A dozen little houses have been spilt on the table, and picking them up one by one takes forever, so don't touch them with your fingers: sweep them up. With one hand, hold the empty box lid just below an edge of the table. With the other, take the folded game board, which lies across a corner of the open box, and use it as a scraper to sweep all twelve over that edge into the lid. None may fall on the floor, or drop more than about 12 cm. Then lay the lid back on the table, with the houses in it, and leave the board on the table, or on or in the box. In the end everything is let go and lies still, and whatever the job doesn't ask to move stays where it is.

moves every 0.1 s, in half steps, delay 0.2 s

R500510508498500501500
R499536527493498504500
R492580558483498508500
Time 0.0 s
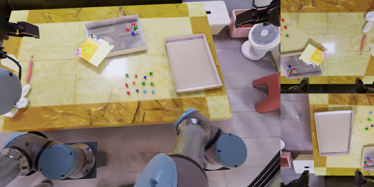C569 R584606353494587548400498492088 L405607340496587548400498495088

R477636591473496509500
R451696617462494510500
R452670599467494507500
R421712605462494504500
R386752597459492499500
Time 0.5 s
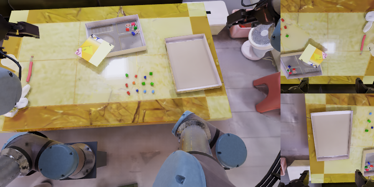C569 R583616360491591541401494491088 L405607340496587548400498495088

R401710574465494499500
R366750563462492494500
R396686538472494494500
R369720522470494490500
R352742501469492485500
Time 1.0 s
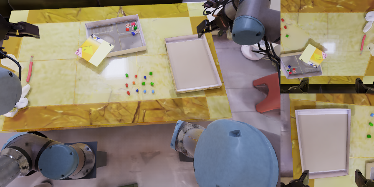C569 R568652376489597521401491489088 L405607340496587548400498495088

R377698495475494487500
R373704477476494483500
R385682466480494484500
R406652466483494485500
R433608471488496490500
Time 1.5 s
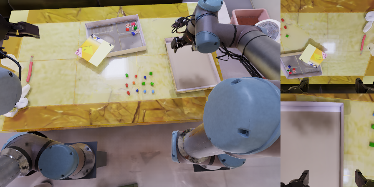C569 R551681378494600507401495486088 L405607340496587548400498495088

R460566481493498494500
R478536488
R490518493
R495508496
R497504497
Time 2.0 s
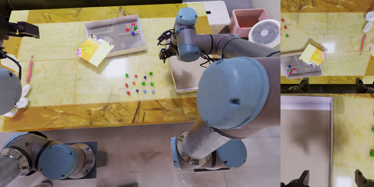C569 R540699374500600500401500485088 L405607340496587548400498495088

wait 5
L501502502
L505506512501498498500
L510512524502496494500
L515522542503494490500
L523532558504490487500
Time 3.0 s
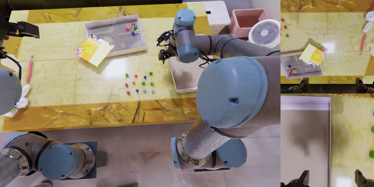C569 R539700373500600500401500485088 L405607340496587548400499495088

L527542576505488483500
L533554590504486478500
L536566603505484474500
L537578612506482472500
L537590620507480469500
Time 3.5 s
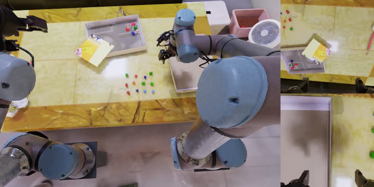C569 R539700373500600500401500485088 L409612350500587550401506490088

L536600624507478467500
L536612624508476463500
L533620621509474461500
L528630616507474458500
L524638608508474457500
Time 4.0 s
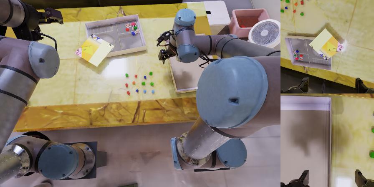C569 R539700373500600500401500485088 L414625368509584554405523480088

L518644598508474457500
L513648587508476455500
L509650571508476455500
L505650555506476454500
L503648540506476454500
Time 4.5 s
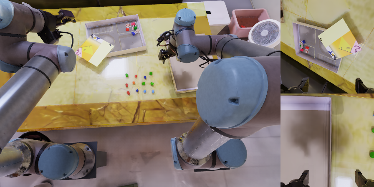C569 R539700373500600500401500485088 L418645384519578559416544469088

L499644525506478454500
L497638510506480456500
L495632495506480456500
L495622480505482458500
L495614467504484457500
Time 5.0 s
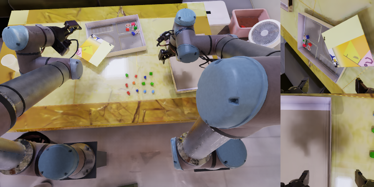C569 R539700373500600500401500485088 L418667390529570565433563462088

L495602457503484459500
L495592449502486461500
L497582443504488464500
L498572439503490466500
L501560438502490469500
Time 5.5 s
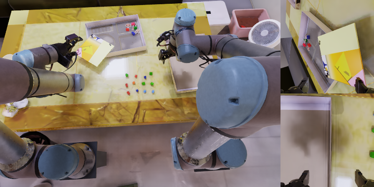C569 R539700373500600500401500485088 L417684386538561569451577458088

L501550438502492471500
L502542440503494476500
L502534447502494478500
L503528453501496482500
L502520463500496485500
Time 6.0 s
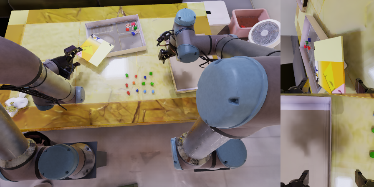C569 R539700373500600500401500485088 L417693377544554572466584458088

L502514471501498490500
L501508482500498494500
L501506490
L500504494
hold
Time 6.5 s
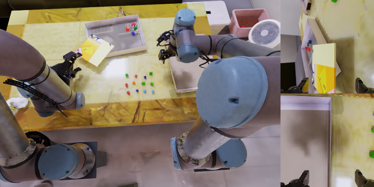C569 R539700373500600500401500485088 L418695372546550573473586458087

hold
hold
hold
hold
hold
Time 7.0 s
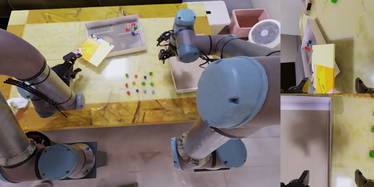C569 R539700373500600500401500485088 L418696371546550573473586457087

R502510501500500500460 L506504510500500500460
R501518502500500500460 L508510515500500500460
R501526502500500500460 L513514522500500500460
R502530501 L514516525
R502530501498500499463 L514516525502500501460
R502528501498500499478 L514516525502500501471
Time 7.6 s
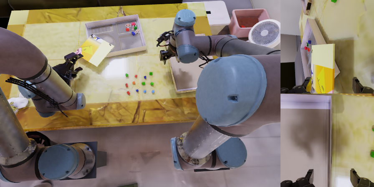C569 R539701373500600500401500485065 L418697372546550573474586457071

R502524501498500499488 L511512522500500500485
R502522501500500500488 L511512520500500500488
R502522501 L510510517500500500493
R502520501 L510510517
R502520501 L508510515
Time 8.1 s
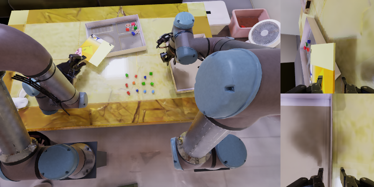C569 R539705374500600500401500485035 L420699376546550573474587457036

R502518501 L508508515
R502516499 L507508512
R502514499 L507508512
R501514498 L507506512
R501512498 L505506512
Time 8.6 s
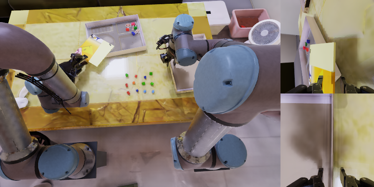C569 R539707374500600500401500485035 L421701378546550573474586457035

R500512500 L506504510
R500510500 L504504509
R500510500 L504504507
R501510498 L504504507
R501510498 L504504507
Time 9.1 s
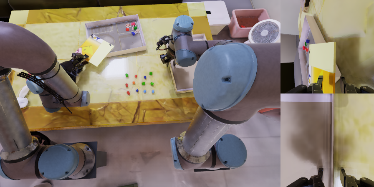C569 R540709374500600500401500485035 L422701379546550573474586457035

R501510498 L504504507
R501510498 L504504507
R501510498 L504504509
R501510498 L504504509
R502510501 L504504509
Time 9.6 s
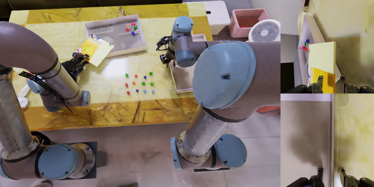C569 R540710374500600500401500485035 L423702380546550573474586457035

R502508501 L504502507
R500506500 L503502505
R501504498 L503500503
hold
hold
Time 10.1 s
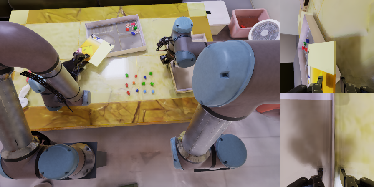C569 R540711374500600500401500485035 L423703381546550573474586457035

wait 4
R500500500498500499465 L500498500500500500464
R499498502498500499465 L500498500500500500464
R499498502498500499465 L500494500500500500464
R499498502 L500492500
R499498502500500500480 L499480502500500500474
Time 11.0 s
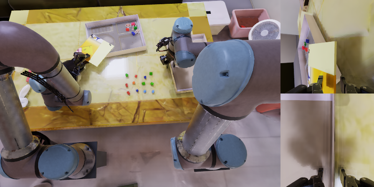C569 R540711374500600500401500485028 L423703381546550573473587457031

R500498500500500500495 L501472502500500500483
L501464502500500500484
L503462503500500500485
R500496500 L505458505500500500486
R500492500 L506458508500500500487
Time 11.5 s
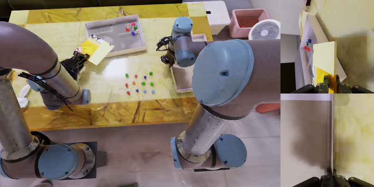C569 R540711374500600499401500485003 L423699381546550574473587458014

R500490500 L506456510498500499488
R499488502 L508454510498500499490
R499488502 L508456510498500499491
R499488496 L506456508500500500492
R498488491502498501497 L505454505500500500493
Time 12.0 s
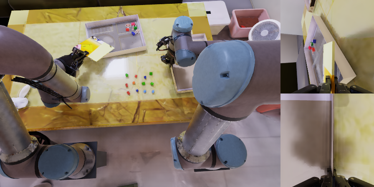C569 R540710374500600499401500485003 L424693383546550573474587458007

R499486487 L503454503500500500495
R498488483502496501497 L501450502500500500495
R498490483 L502456501500500500495
R498490479500496500497 L500456500493496502495
R499492475500494500497 L500458500484492504495
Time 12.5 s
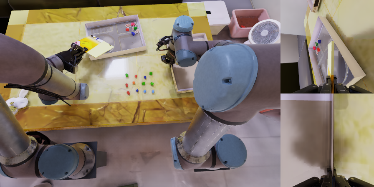C569 R540708373500600500401500484003 L425686384546550573474587458005

R498494470500494500497 L499456498478488506495
R498494470500494500497 L499460498476488506495
R497494466500492500497 L499460498473486507495
R496494462500492500497 L499458496469484508495
R497494460500490500497 L499456498469482508495
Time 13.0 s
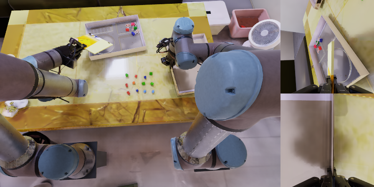C569 R539707369500600500402500481003 L425680384542556571474583450005

R498494456500490500497 L499456498466480509495
R496494453500490500497 L497456497464480509495
R496494453500490500497 L497458497464480509495
R496494453500490500497 L497458495464480509495
R496494453500490500497 L497460495464482509495
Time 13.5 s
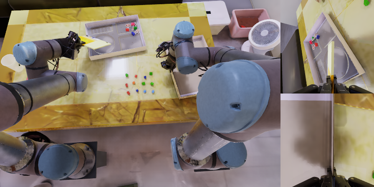C569 R539706363500600500403500477003 L425673384533569564476572435005

R498494456500490500497 L499464496466482509495
R498496464500492500497 L499470496473486507495
R497496466500492500497 L499474498473486507495
R498496468500494500497 L499476498475486508495
R498496470501494498497 L499478498475486508495
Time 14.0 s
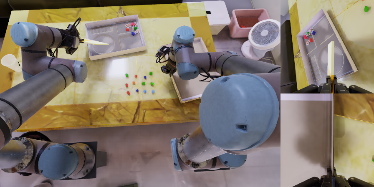C569 R538705357500600499404500472003 L424668383524581553480558421005

R498496470501494498497 L499478498475486508495
R498496477 L499482498480488505495
R498496479 L499482498480490505495
R500496479500496500497 L499484498480490505495
R499498481 L499484498480490505495
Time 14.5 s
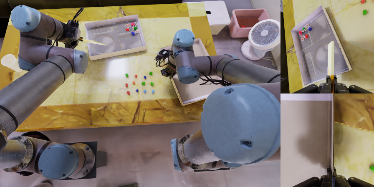C569 R538705353500600500405500469003 L424665383518588544484547413005

R499498481500496500497 L501486498480490505495
R498498483 L501486498482490505495
R498498485 L500490500484490504495
R499494489 L499488498476486506495
R500492492 L499486498466482509495
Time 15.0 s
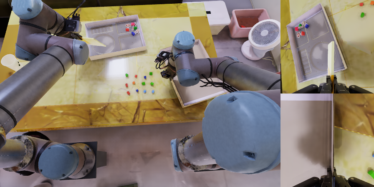C569 R538704350501600500405500467003 L424663383514592537487538409005

R501488496 L499486498458476511495
R501486496 L499484496451474513495
R501484498 L497486495448472515495
R500482500 L497486495446470514495
R500486500 L497490495459478512495
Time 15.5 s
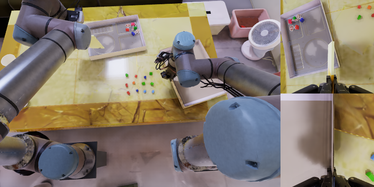C569 R537703349501600500406500467003 L424661382507598520496520402005

R500490500 L499492496473484509495
R500494500 L499496498484492504495
L501498498491496502495
hold
hold
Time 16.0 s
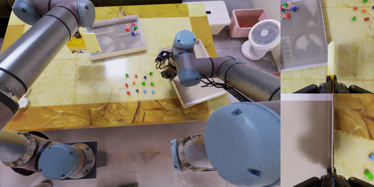C569 R537701349501600500406500467003 L424659382500600501505501400005

hold
hold
hold
hold
hold
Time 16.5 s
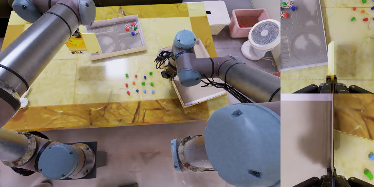C569 R537701349501600500406500467003 L424659382500600500506500400005

R495500496500496500497
R477500485500492500497
R449500465500484500497
R417500440500474500497
R386500408500464500497
R362500377500454500497
R344500343500446500497
R337500310500438500497
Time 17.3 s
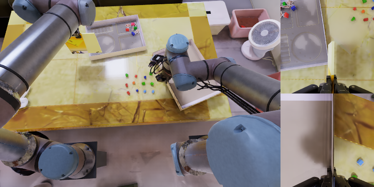C569 R529701343501600500409500458003 L424659382500600500506500400005

R375500343500450500497
R380500319500446500497
R391502295498440499497
R395502257498432499497
R423502300498444499497
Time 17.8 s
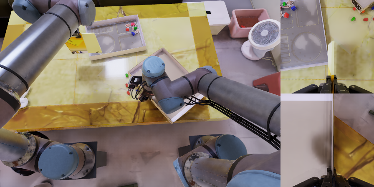C569 R507700319500600501425501434003 L424659382500600500506500400005

R436504281500440500497
R456504268500438500497
R473504244500432500497
R486504295500444500497
R504504290500442500497
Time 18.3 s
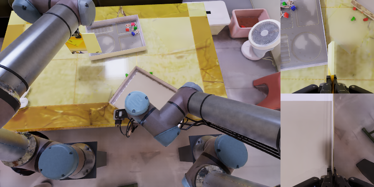C569 R494700286500600500450500414003 L424659382500600500506500400005

R524506293498442499497
R540506289498440499497
R553506293498440499497
R563506310498444499497
R566506338500450500497
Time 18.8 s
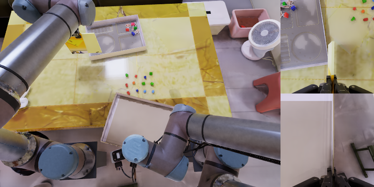C569 R494701254500600500479500402003 L424659382500600500506500400005

R561506371500460500497
R548506408500470500497
R535504441500480500497
R522504467500490500497
R513502483
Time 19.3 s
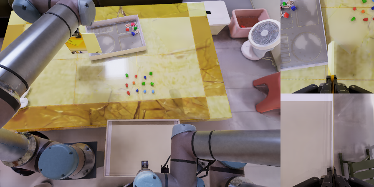C569 R502701231500600500503500400003 L424659382500600500506500400005

R507502491
R503502497
hold
hold
R500514500
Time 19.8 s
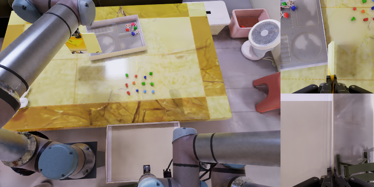C569 R504702228500600500506500400003 L424659382500600500506500400005

R495542503
R495578505
R496608507
R502620509
R504606507
R507576506
R505546504
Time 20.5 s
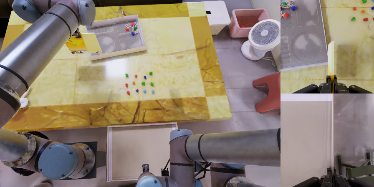C569 R504713228500600500506500400003 L424659382500600500506500400005

R503524503
R502512501
R499506502
R499502502
hold
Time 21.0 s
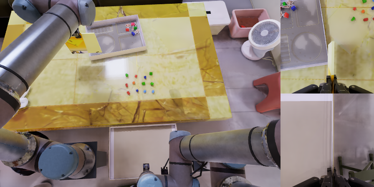C569 R504720229500600500506500400003 L424659382500600500506500400005

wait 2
R499500504
R501500504
R500500506
R500500508
R500500508
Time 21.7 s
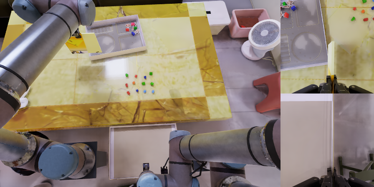C569 R504721229500600500506500400003 L424659382500600500506500400005

R500498508
R500498508
R498498508
R498498508
R498498508
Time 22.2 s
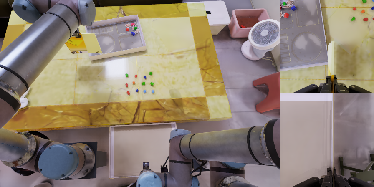C569 R504721230500600500506500400003 L424659382500600500506500400005

R500498508
R500498508
R500498508
R500500500
hold
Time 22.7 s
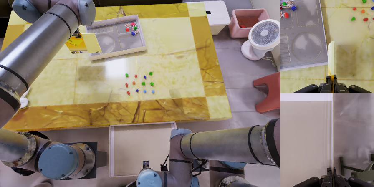C569 R504721231500600500506500400003 L424659382500600500506500400005

R501500498
R499500496
R500500494
R500500494
R497500495
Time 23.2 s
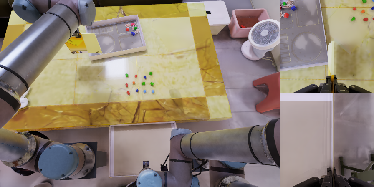C569 R504721231500600500506500400003 L424659382500600500506500400005

R497498497
hold
hold
hold
hold
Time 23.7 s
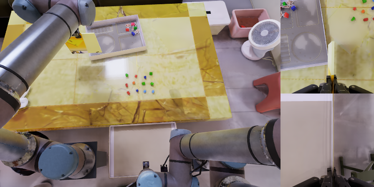C569 R504721231500600500506500400003 L424659382500600500506500400005

hold
L523508498
L586528489
L669552468
L745576439
L713566443
L735572418
L722570404
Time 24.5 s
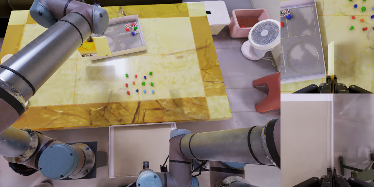C569 R504721231500600500506500400003 L440665379500600499506499400005

L689560409
L636544428
L584526453
L544514475
L522506487
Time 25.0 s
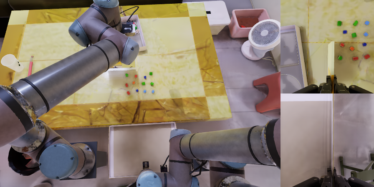C569 R504721231500600500506500400003 L471674367500600499506499400005

L510502494
L505500497
hold
hold
hold
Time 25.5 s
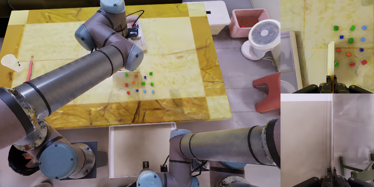C569 R504721231500600500506500400003 L475676364500600500506500400005

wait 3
L498502501
L498504501
L498506501
L500508500
L500510500
L500510500
L500512500
L500512500
L500512500
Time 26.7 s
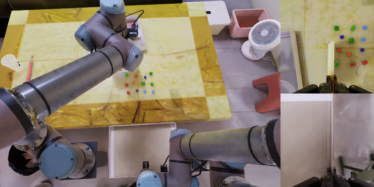C569 R504721231500600500506500400003 L475676365500600500506500400005

L501512498
L501512498
L501512498499498502495
L501512498
L500512500
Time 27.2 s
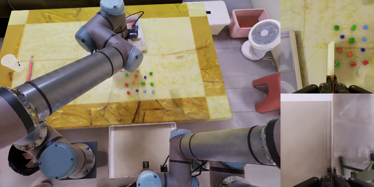C569 R504721231500600500506500400003 L475677365500600500506500400005

L501512498
L500500500500500500495
hold
L500498500
L501496498
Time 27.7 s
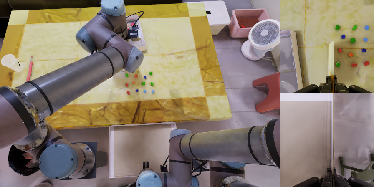C569 R504721231500600500506500400003 L475678365500600501507501400005

L501494498
L500494500
L503494488
L504496476
L506498464
L504500455
L505500452
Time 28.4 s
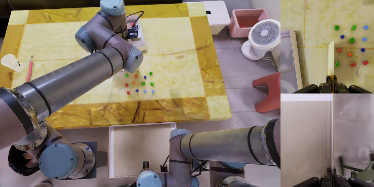C569 R504721231500600500506500400003 L475677364500600500507500400005

L506500450
L506500450
L504502455
L504502455
L504502455
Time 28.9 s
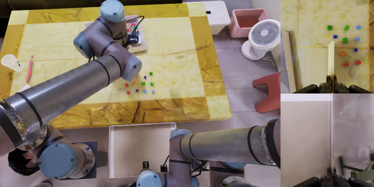C569 R504721231500600500506500400003 L475677358500600500507500400005

L505500454
L505500452
L506500450
L506500450
L506502448
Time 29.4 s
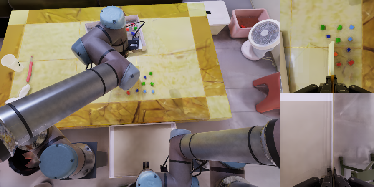C569 R504721231500600500506500400003 L476677350500600500507500400005

L504502455
L504502455
L504502455
L505500452
L504500449
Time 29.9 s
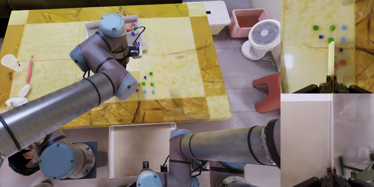C569 R504721231500600500506500400003 L476677343500600500507500400005

L504500449
L504502449
L504502449
L504502455
L502502455
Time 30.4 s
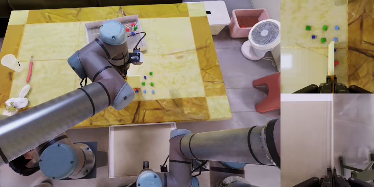C569 R504721231500600500506500400003 L477677337500600500507500400005

L502500455
L503500453
L503500451
L504502449
L504502449
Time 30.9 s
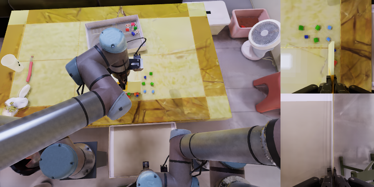C569 R504721231500600500506500400003 L477677330500600500507500400005

L504502447
L504502455
L504502455
L502502455
L503502453
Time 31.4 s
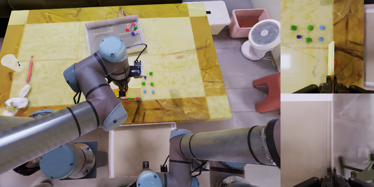C569 R504721231500600500506500400003 L478677322500600500507500400005

L503500451
L504500449
L504500449
L504502449
L502502455
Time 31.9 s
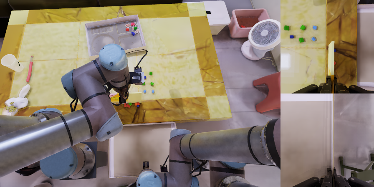C569 R504721231500600500506500400003 L478677316500600500507500400005

L502502455
L502502455
L503502453
L503502451
L504502449
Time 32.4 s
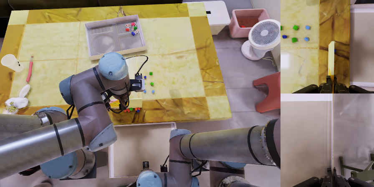C569 R504721231500600500506500400003 L479677309500600500507500400005

L504502449
L504500449
L502500457
L502500457
L502502455
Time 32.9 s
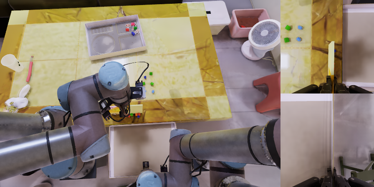C569 R504721231500600500506500400003 L480677302501600500507500400005

L503502453
L503502451
L503502451
L503502453
L502502457
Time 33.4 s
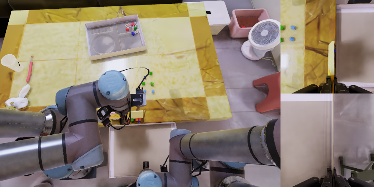C569 R504721231500600500506500400003 L480677295501600500507500400005

L501502459
L501502465
L501468475
L500434484
L500436492
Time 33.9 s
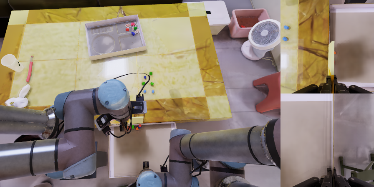C569 R504721231500600500506500400003 L480677289501600500506500400005

L501446496
L501468498
L501482498
L501492498
L501496498
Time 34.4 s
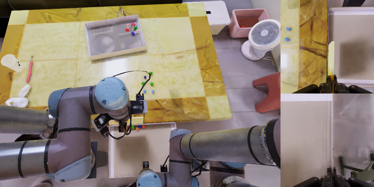C569 R504721231500600500506500400003 L480670287500600500507500400005

hold
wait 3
L506498508
L522486525
L547472555
L576456594
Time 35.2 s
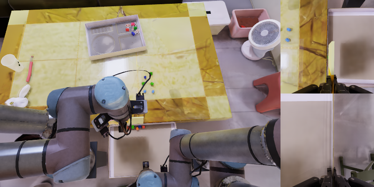C569 R504721231500600500506500400003 L481668287500600500507500400005

L600450640
L615454692
L618470742
L591484704
L576506735
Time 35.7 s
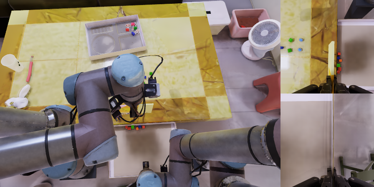C569 R504721231500600500506500400003 L492662302500600500507500400005

L557528759
L538528708
L522544728
L502556727
L489562719
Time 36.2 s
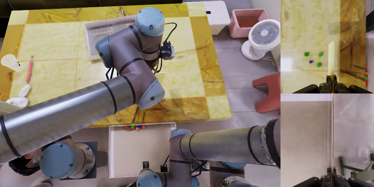C569 R504721231500600500506500400003 L504663337500600500507500400005

L483558682
L484542626
L487528575
L493516540
L497508520
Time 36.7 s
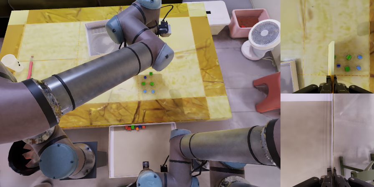C569 R504721231500600500506500400003 L503670365500600500507500400005

L499504510
L498502506
hold
hold
hold
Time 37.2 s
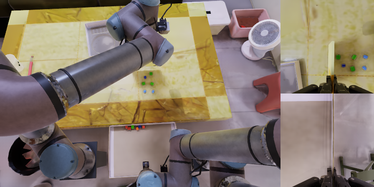C569 R504721231500600500506500400003 L503672369500600500507500400005

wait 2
L502510494
L503522490498500501495
L502534486
L502536478
L502534471
L502524463
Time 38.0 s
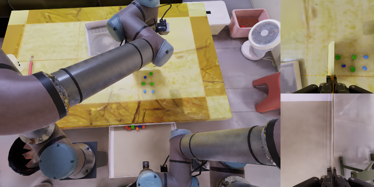C569 R504721231500600500506500400003 L503674369500600500506500400005

L504516457
L503508453
L503502451
L504500449
L504500449
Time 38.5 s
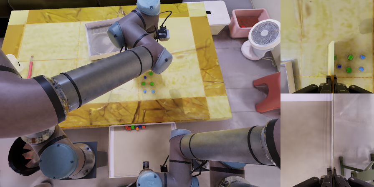C569 R504721231500600500506500400003 L503677363500600499506499400005

L504500449
L502500457
L502500455
L502500455
L503500453
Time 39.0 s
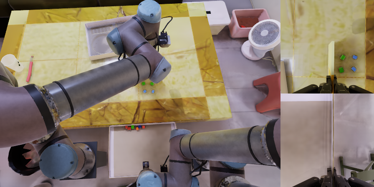C569 R504721231500600500506500400003 L504677356500600499506499400005

L503498451
L504498449
L502498449
L502500449
L502500455
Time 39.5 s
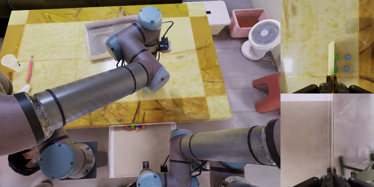C569 R504721231500600500506500400003 L504677350500600499506499400005

L502500455
L502500455
L503500453
L503500451
L504500449
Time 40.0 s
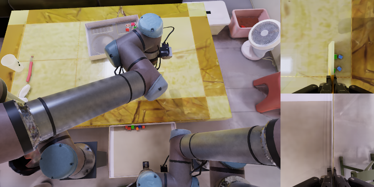C569 R504721231500600500506500400003 L504677343500600499506499400005

L502500449
L502500449
L502500457
L502498457
L502498455
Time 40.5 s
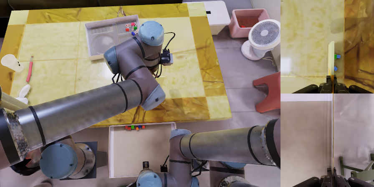C569 R504721231500600500506500400003 L505677336500600499506499400005

L503498453
L501500451
L502500449
L502500449
L502500449
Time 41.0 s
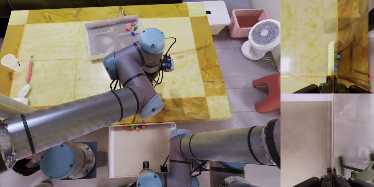C569 R504721231500600500506500400003 L505677329500600499506499400005

L502500455
L502500455
L500500454
L501500452
L501502451
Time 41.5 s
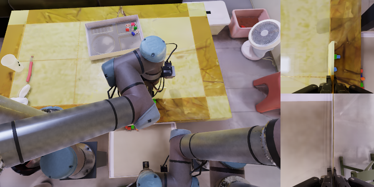C569 R504721231500600500506500400003 L506677322500600499506499400005

L501502451
L502502449
L500500448
L500500456
L500500456
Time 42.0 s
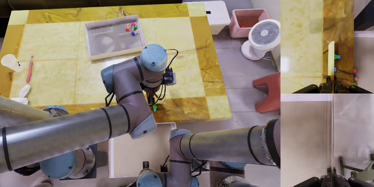C569 R504721231500600500506500400003 L507677315500600499506499400005

L500500456
L501500452
L501500451
L501500451
L502502449
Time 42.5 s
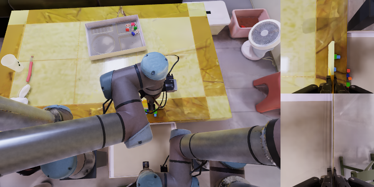C569 R504721231500600500506500400003 L507677309500600499506499400005

L500502448
L500502456
L500502456
L500500456
L500500454
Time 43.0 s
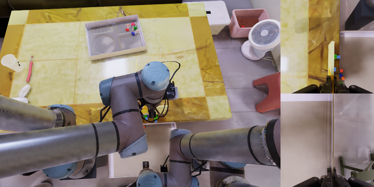C569 R504721231500600500506500400003 L507677301500600499506499400005

L501500452
L501500452
L500500454
L500502456
L501502461
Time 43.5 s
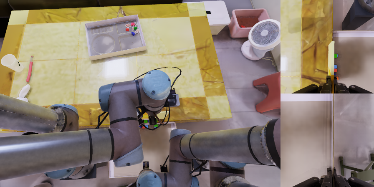C569 R504721231500600500506500400003 L508677294500600499506499400005

L499502466
L498468477
L498434485
L498436491
L499446496
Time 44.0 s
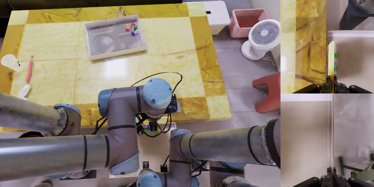C569 R504721231500600500506500400003 L508676289500600499506499400005

L499468498
L501482498
L500492500
L500496500
hold
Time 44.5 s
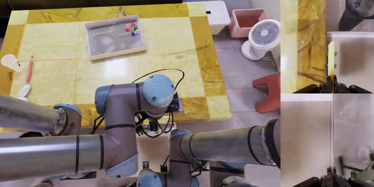C569 R504721231500600500506500400003 L508669288500600499506499400005

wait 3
L498500506
L497496526
L492492558
L483486597
L470482637
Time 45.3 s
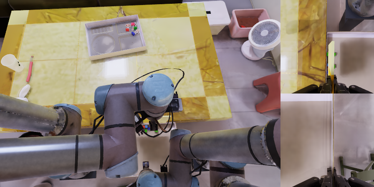C569 R504721231500600500506500400003 L508669288500600499507499400005

L452478673
L428474706
L398472733
L411480685
L385480697
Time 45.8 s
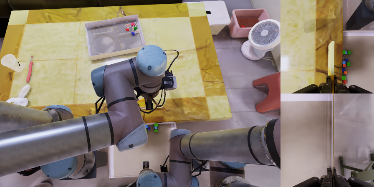C569 R504721231500600500506500400003 L503666310500600499507499400005

L356482705
L378486663
L343486677
L314486679
L345490642
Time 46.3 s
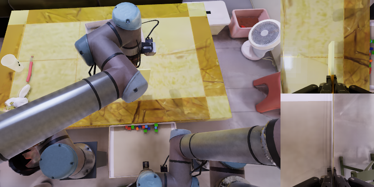C569 R504721231500600500506500400003 L486662340500600499507500400005

L312490645
L290490637
L329494606
L310494601
L306496587
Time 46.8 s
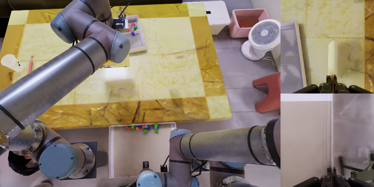C569 R504721231500600500506500400003 L460660363500600499507499400005

L302498578
L318498564
L357500545
L403500529
L442502515
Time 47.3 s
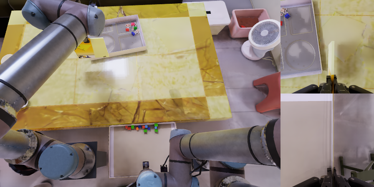C569 R504721231500600500506500400003 L432659376500600499507499400005

L469502508
L484502504
L493502502
L496502501
hold
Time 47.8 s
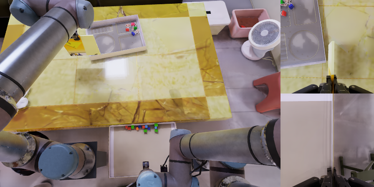C569 R504721231500600500506500400003 L423659379500600499507499400005

hold
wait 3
R502490499 L502502501504502499495
R504478495 L502502501509504498495
R502470494 L502502501511504497495
R500460494 L502500501511506497495
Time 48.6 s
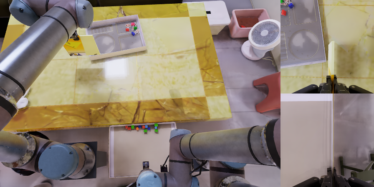C569 R504721231500600500506500400003 L422660379500600499506499400005

R499456496 L502500501513506497495
R499452496 L502500501511506497495
R499452498 L502500501511506497495
R499452498 L502500501514506495495
R498452499 L500500500514506495495
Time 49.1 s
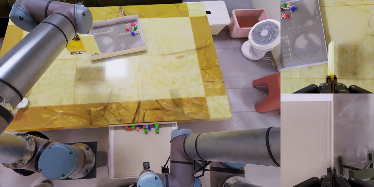C569 R505715230500600500506500400003 L422660379501600505504505400005

R500450500 L500500500514506495495
R500450500 L500500500514506495495
R498452508 L500500500516506496495
R498456516 L500502500518508497495
R498458522 L500502500518508495495
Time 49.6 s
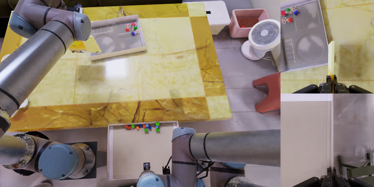C569 R505708230500600500506500400003 L422660379504599512501512401005

R498466522 L500502500516508496495
R496476528 L500502500518508495495
R497484534 L500504500518508495495
R495490540 L500504500520510495495
R496494545 L500506500522510494495
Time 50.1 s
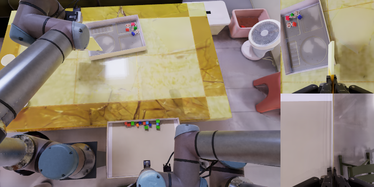C569 R505703233500600500506500400003 L422661379506598521497521402005

R495498548 L500508500524512494495
R497502549 L500508500524512494495
R497502549 L500510500524512494495
R499502549 L500512500525512492495
R499502549 L502512501525512492495
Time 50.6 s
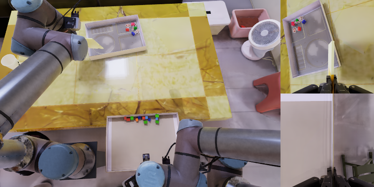C569 R504702239500600500506500400003 L423662380511594531492532406005

R499502549 L501514502527512493495
R499504549 L501514502527512493495
R497504549 L500516500527512493495
R497504549 L500518500527512493495
R497502549 L500520500527512493495
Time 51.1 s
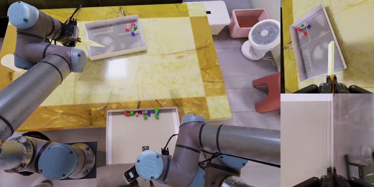C569 R503702246500600500506500400003 L423664380516589543488545411005

R497504549 L500522500527512493495
R499504549 L500524500527512493495
R499504549 L500524500527514493495
R499504549 L500524500527514493495
R499504549 L502526501527514493495
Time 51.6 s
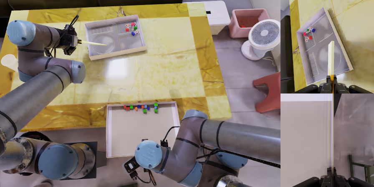C569 R503702254500600500506500400003 L423667380523581554484557420005

R497504549 L502526501527512493495
R497504549 L502528501527512493495
R497504549 L500528500526512495495
R496502551 L501528498526512495495
R496502551 L501528498524512494495
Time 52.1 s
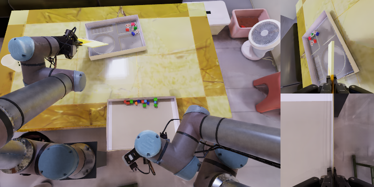C569 R503703261500600500506500400003 L423670381529572563482569430005

R496502551 L501530498524512494495
R496502551 L501530498524512494495
R494502550 L500530500524512494495
R494502550 L500530500522512494495
R496502551 L500530500522510494495
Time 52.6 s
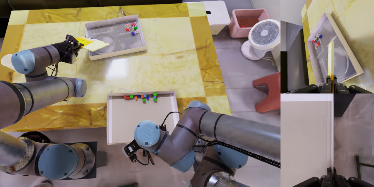C569 R502703268500600500506500400003 L423675381536562570480578441005

R496502551 L501530498521510493495
R496502551 L501530498521510493495
R496502551 L501528498520510495495
R496502551 L501528498520510495495
R496502551 L500530500518508495495
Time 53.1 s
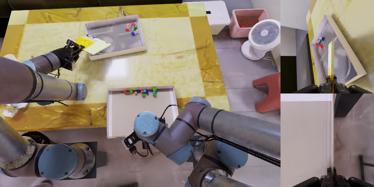C569 R502704275500600500506500400003 L423679381541553574479585452005

R496502551 L502532501518508495495
R496502551 L502536501518508497495
R496502551 L502536501516508496495
R495502548 L500536500516508496495
R495502548 L500534500513506497495
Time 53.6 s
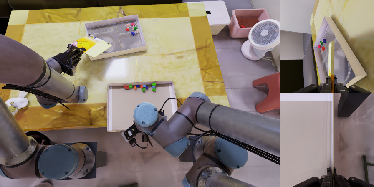C569 R501704283500600500506500400003 L423683381546544577479590461005

R496502538 L500528500511504497495
R496502536 L500522500507502498495
R497502534 L500518500
R497502532 L500516500
R497502532 L499514502
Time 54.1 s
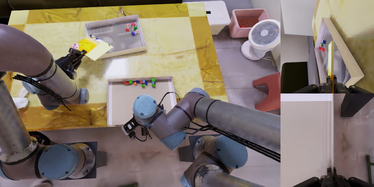C569 R501705289500600500506500400003 L424688381549538578480592467005

R498502529 L499512502
R499504527 L499510502
R497506524 L500510500
R498508522 L500508500
R499508520 L500508500
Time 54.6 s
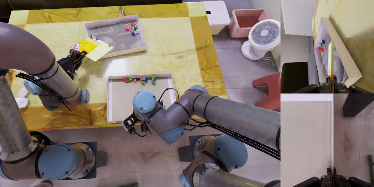C569 R501705293500600500506500400003 L424690381549538578480593468005

R499508518 L500508500
R498508516 L500508500
R498506514 L499506502
R499506512 L499506502
R499506510 L499506502
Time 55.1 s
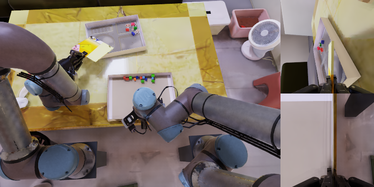C569 R500706296500600500506500400003 L424691381549538578480593468005

R500508508 L500506500
R498508506 L500506500
R498508506 L500506500
R499508504 L500506500
R501508502 L499506502
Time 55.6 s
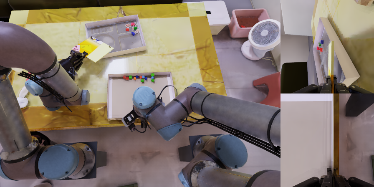C569 R500707297500600500506500400003 L424692381549538578480593468005

R501510502 L499506502
R501510502 L499504502
R501510502 L500504500
R501510502 L500504500
R499510502 L500506500
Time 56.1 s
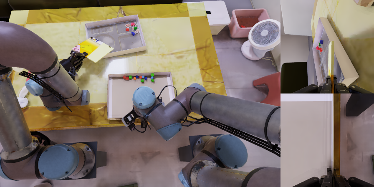C569 R500708297500600500506500400003 L424693381549538579480593468005

R499508502 L500506500
R500506500 L500504500
R500504500
hold
hold
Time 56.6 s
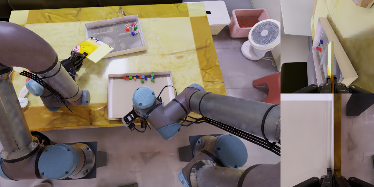C569 R500710298500600500506500400003 L424693381549538579480593468005

hold
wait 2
R502500501498500499540 L500500500500500500540
R500498500498500499540 L500500500500500500540
R500498500498500499540 L498500499500500500540
R500496500500500500540 L498500499500500500540
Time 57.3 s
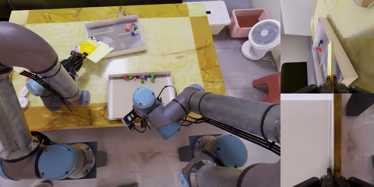C569 R500710298500600500506500400003 L424693381549538579480593468005

R499488502500500500528 L499500498500500500540
R499480502500500500512 L497500495500502500540
R499468502 L494500490500502500532
R499460502 L490500483500502500528
R498454501 L487500480500500500524
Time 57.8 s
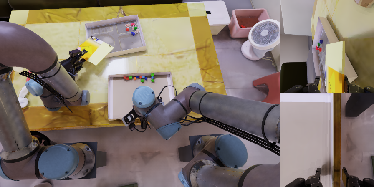C569 R500709297500600499506499400044 L423693381549538578480593468047

R498450501 L486498475500500500513
R498448501 L486496475
R498448501 L486494475
R499456502 L487494478
R500456500 L489488480
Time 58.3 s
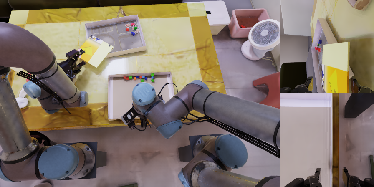C569 R500703298501600499506499400045 L422694378550538578480592467073

R500456500 L488482482
R500456500 L490478483
R499458502 L490478483
R498466501 L492480485
R498456501 L490466483
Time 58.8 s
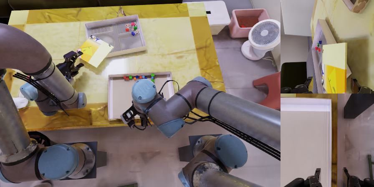C569 R500696297501600499506499400045 L420692375550538578480592467073

R498444501 L489450480
R498442501 L487438480
R500442500 L487430480
R500458500 L492444485
R500472500 L494460490
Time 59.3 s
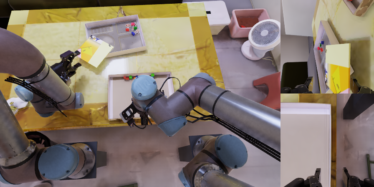C569 R500689298501600499506499400045 L418687372550538578480592467073

R500484500 L498476493
R498492501 L499486496
R498494501 L501492498
R498496501 L501496498
hold
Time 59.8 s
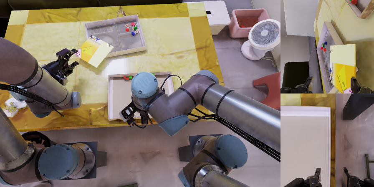C569 R500685298500600499506499400045 L417681371550538578480592467073

hold
hold
hold
hold
hold
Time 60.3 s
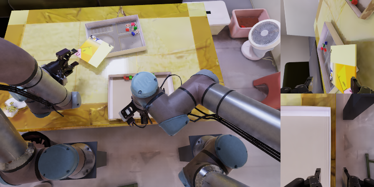C569 R500685298500600499506499400045 L417681370550538578480593468073

hold
hold
hold
hold
hold
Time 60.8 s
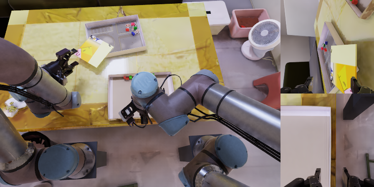C569 R500685298500600499506499400045 L417681370550538578480593468073

hold
hold
hold
hold
hold
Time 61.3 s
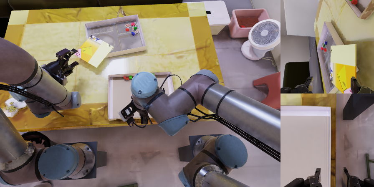C569 R500685298500600499506499400045 L417681370550538578480593468073

done
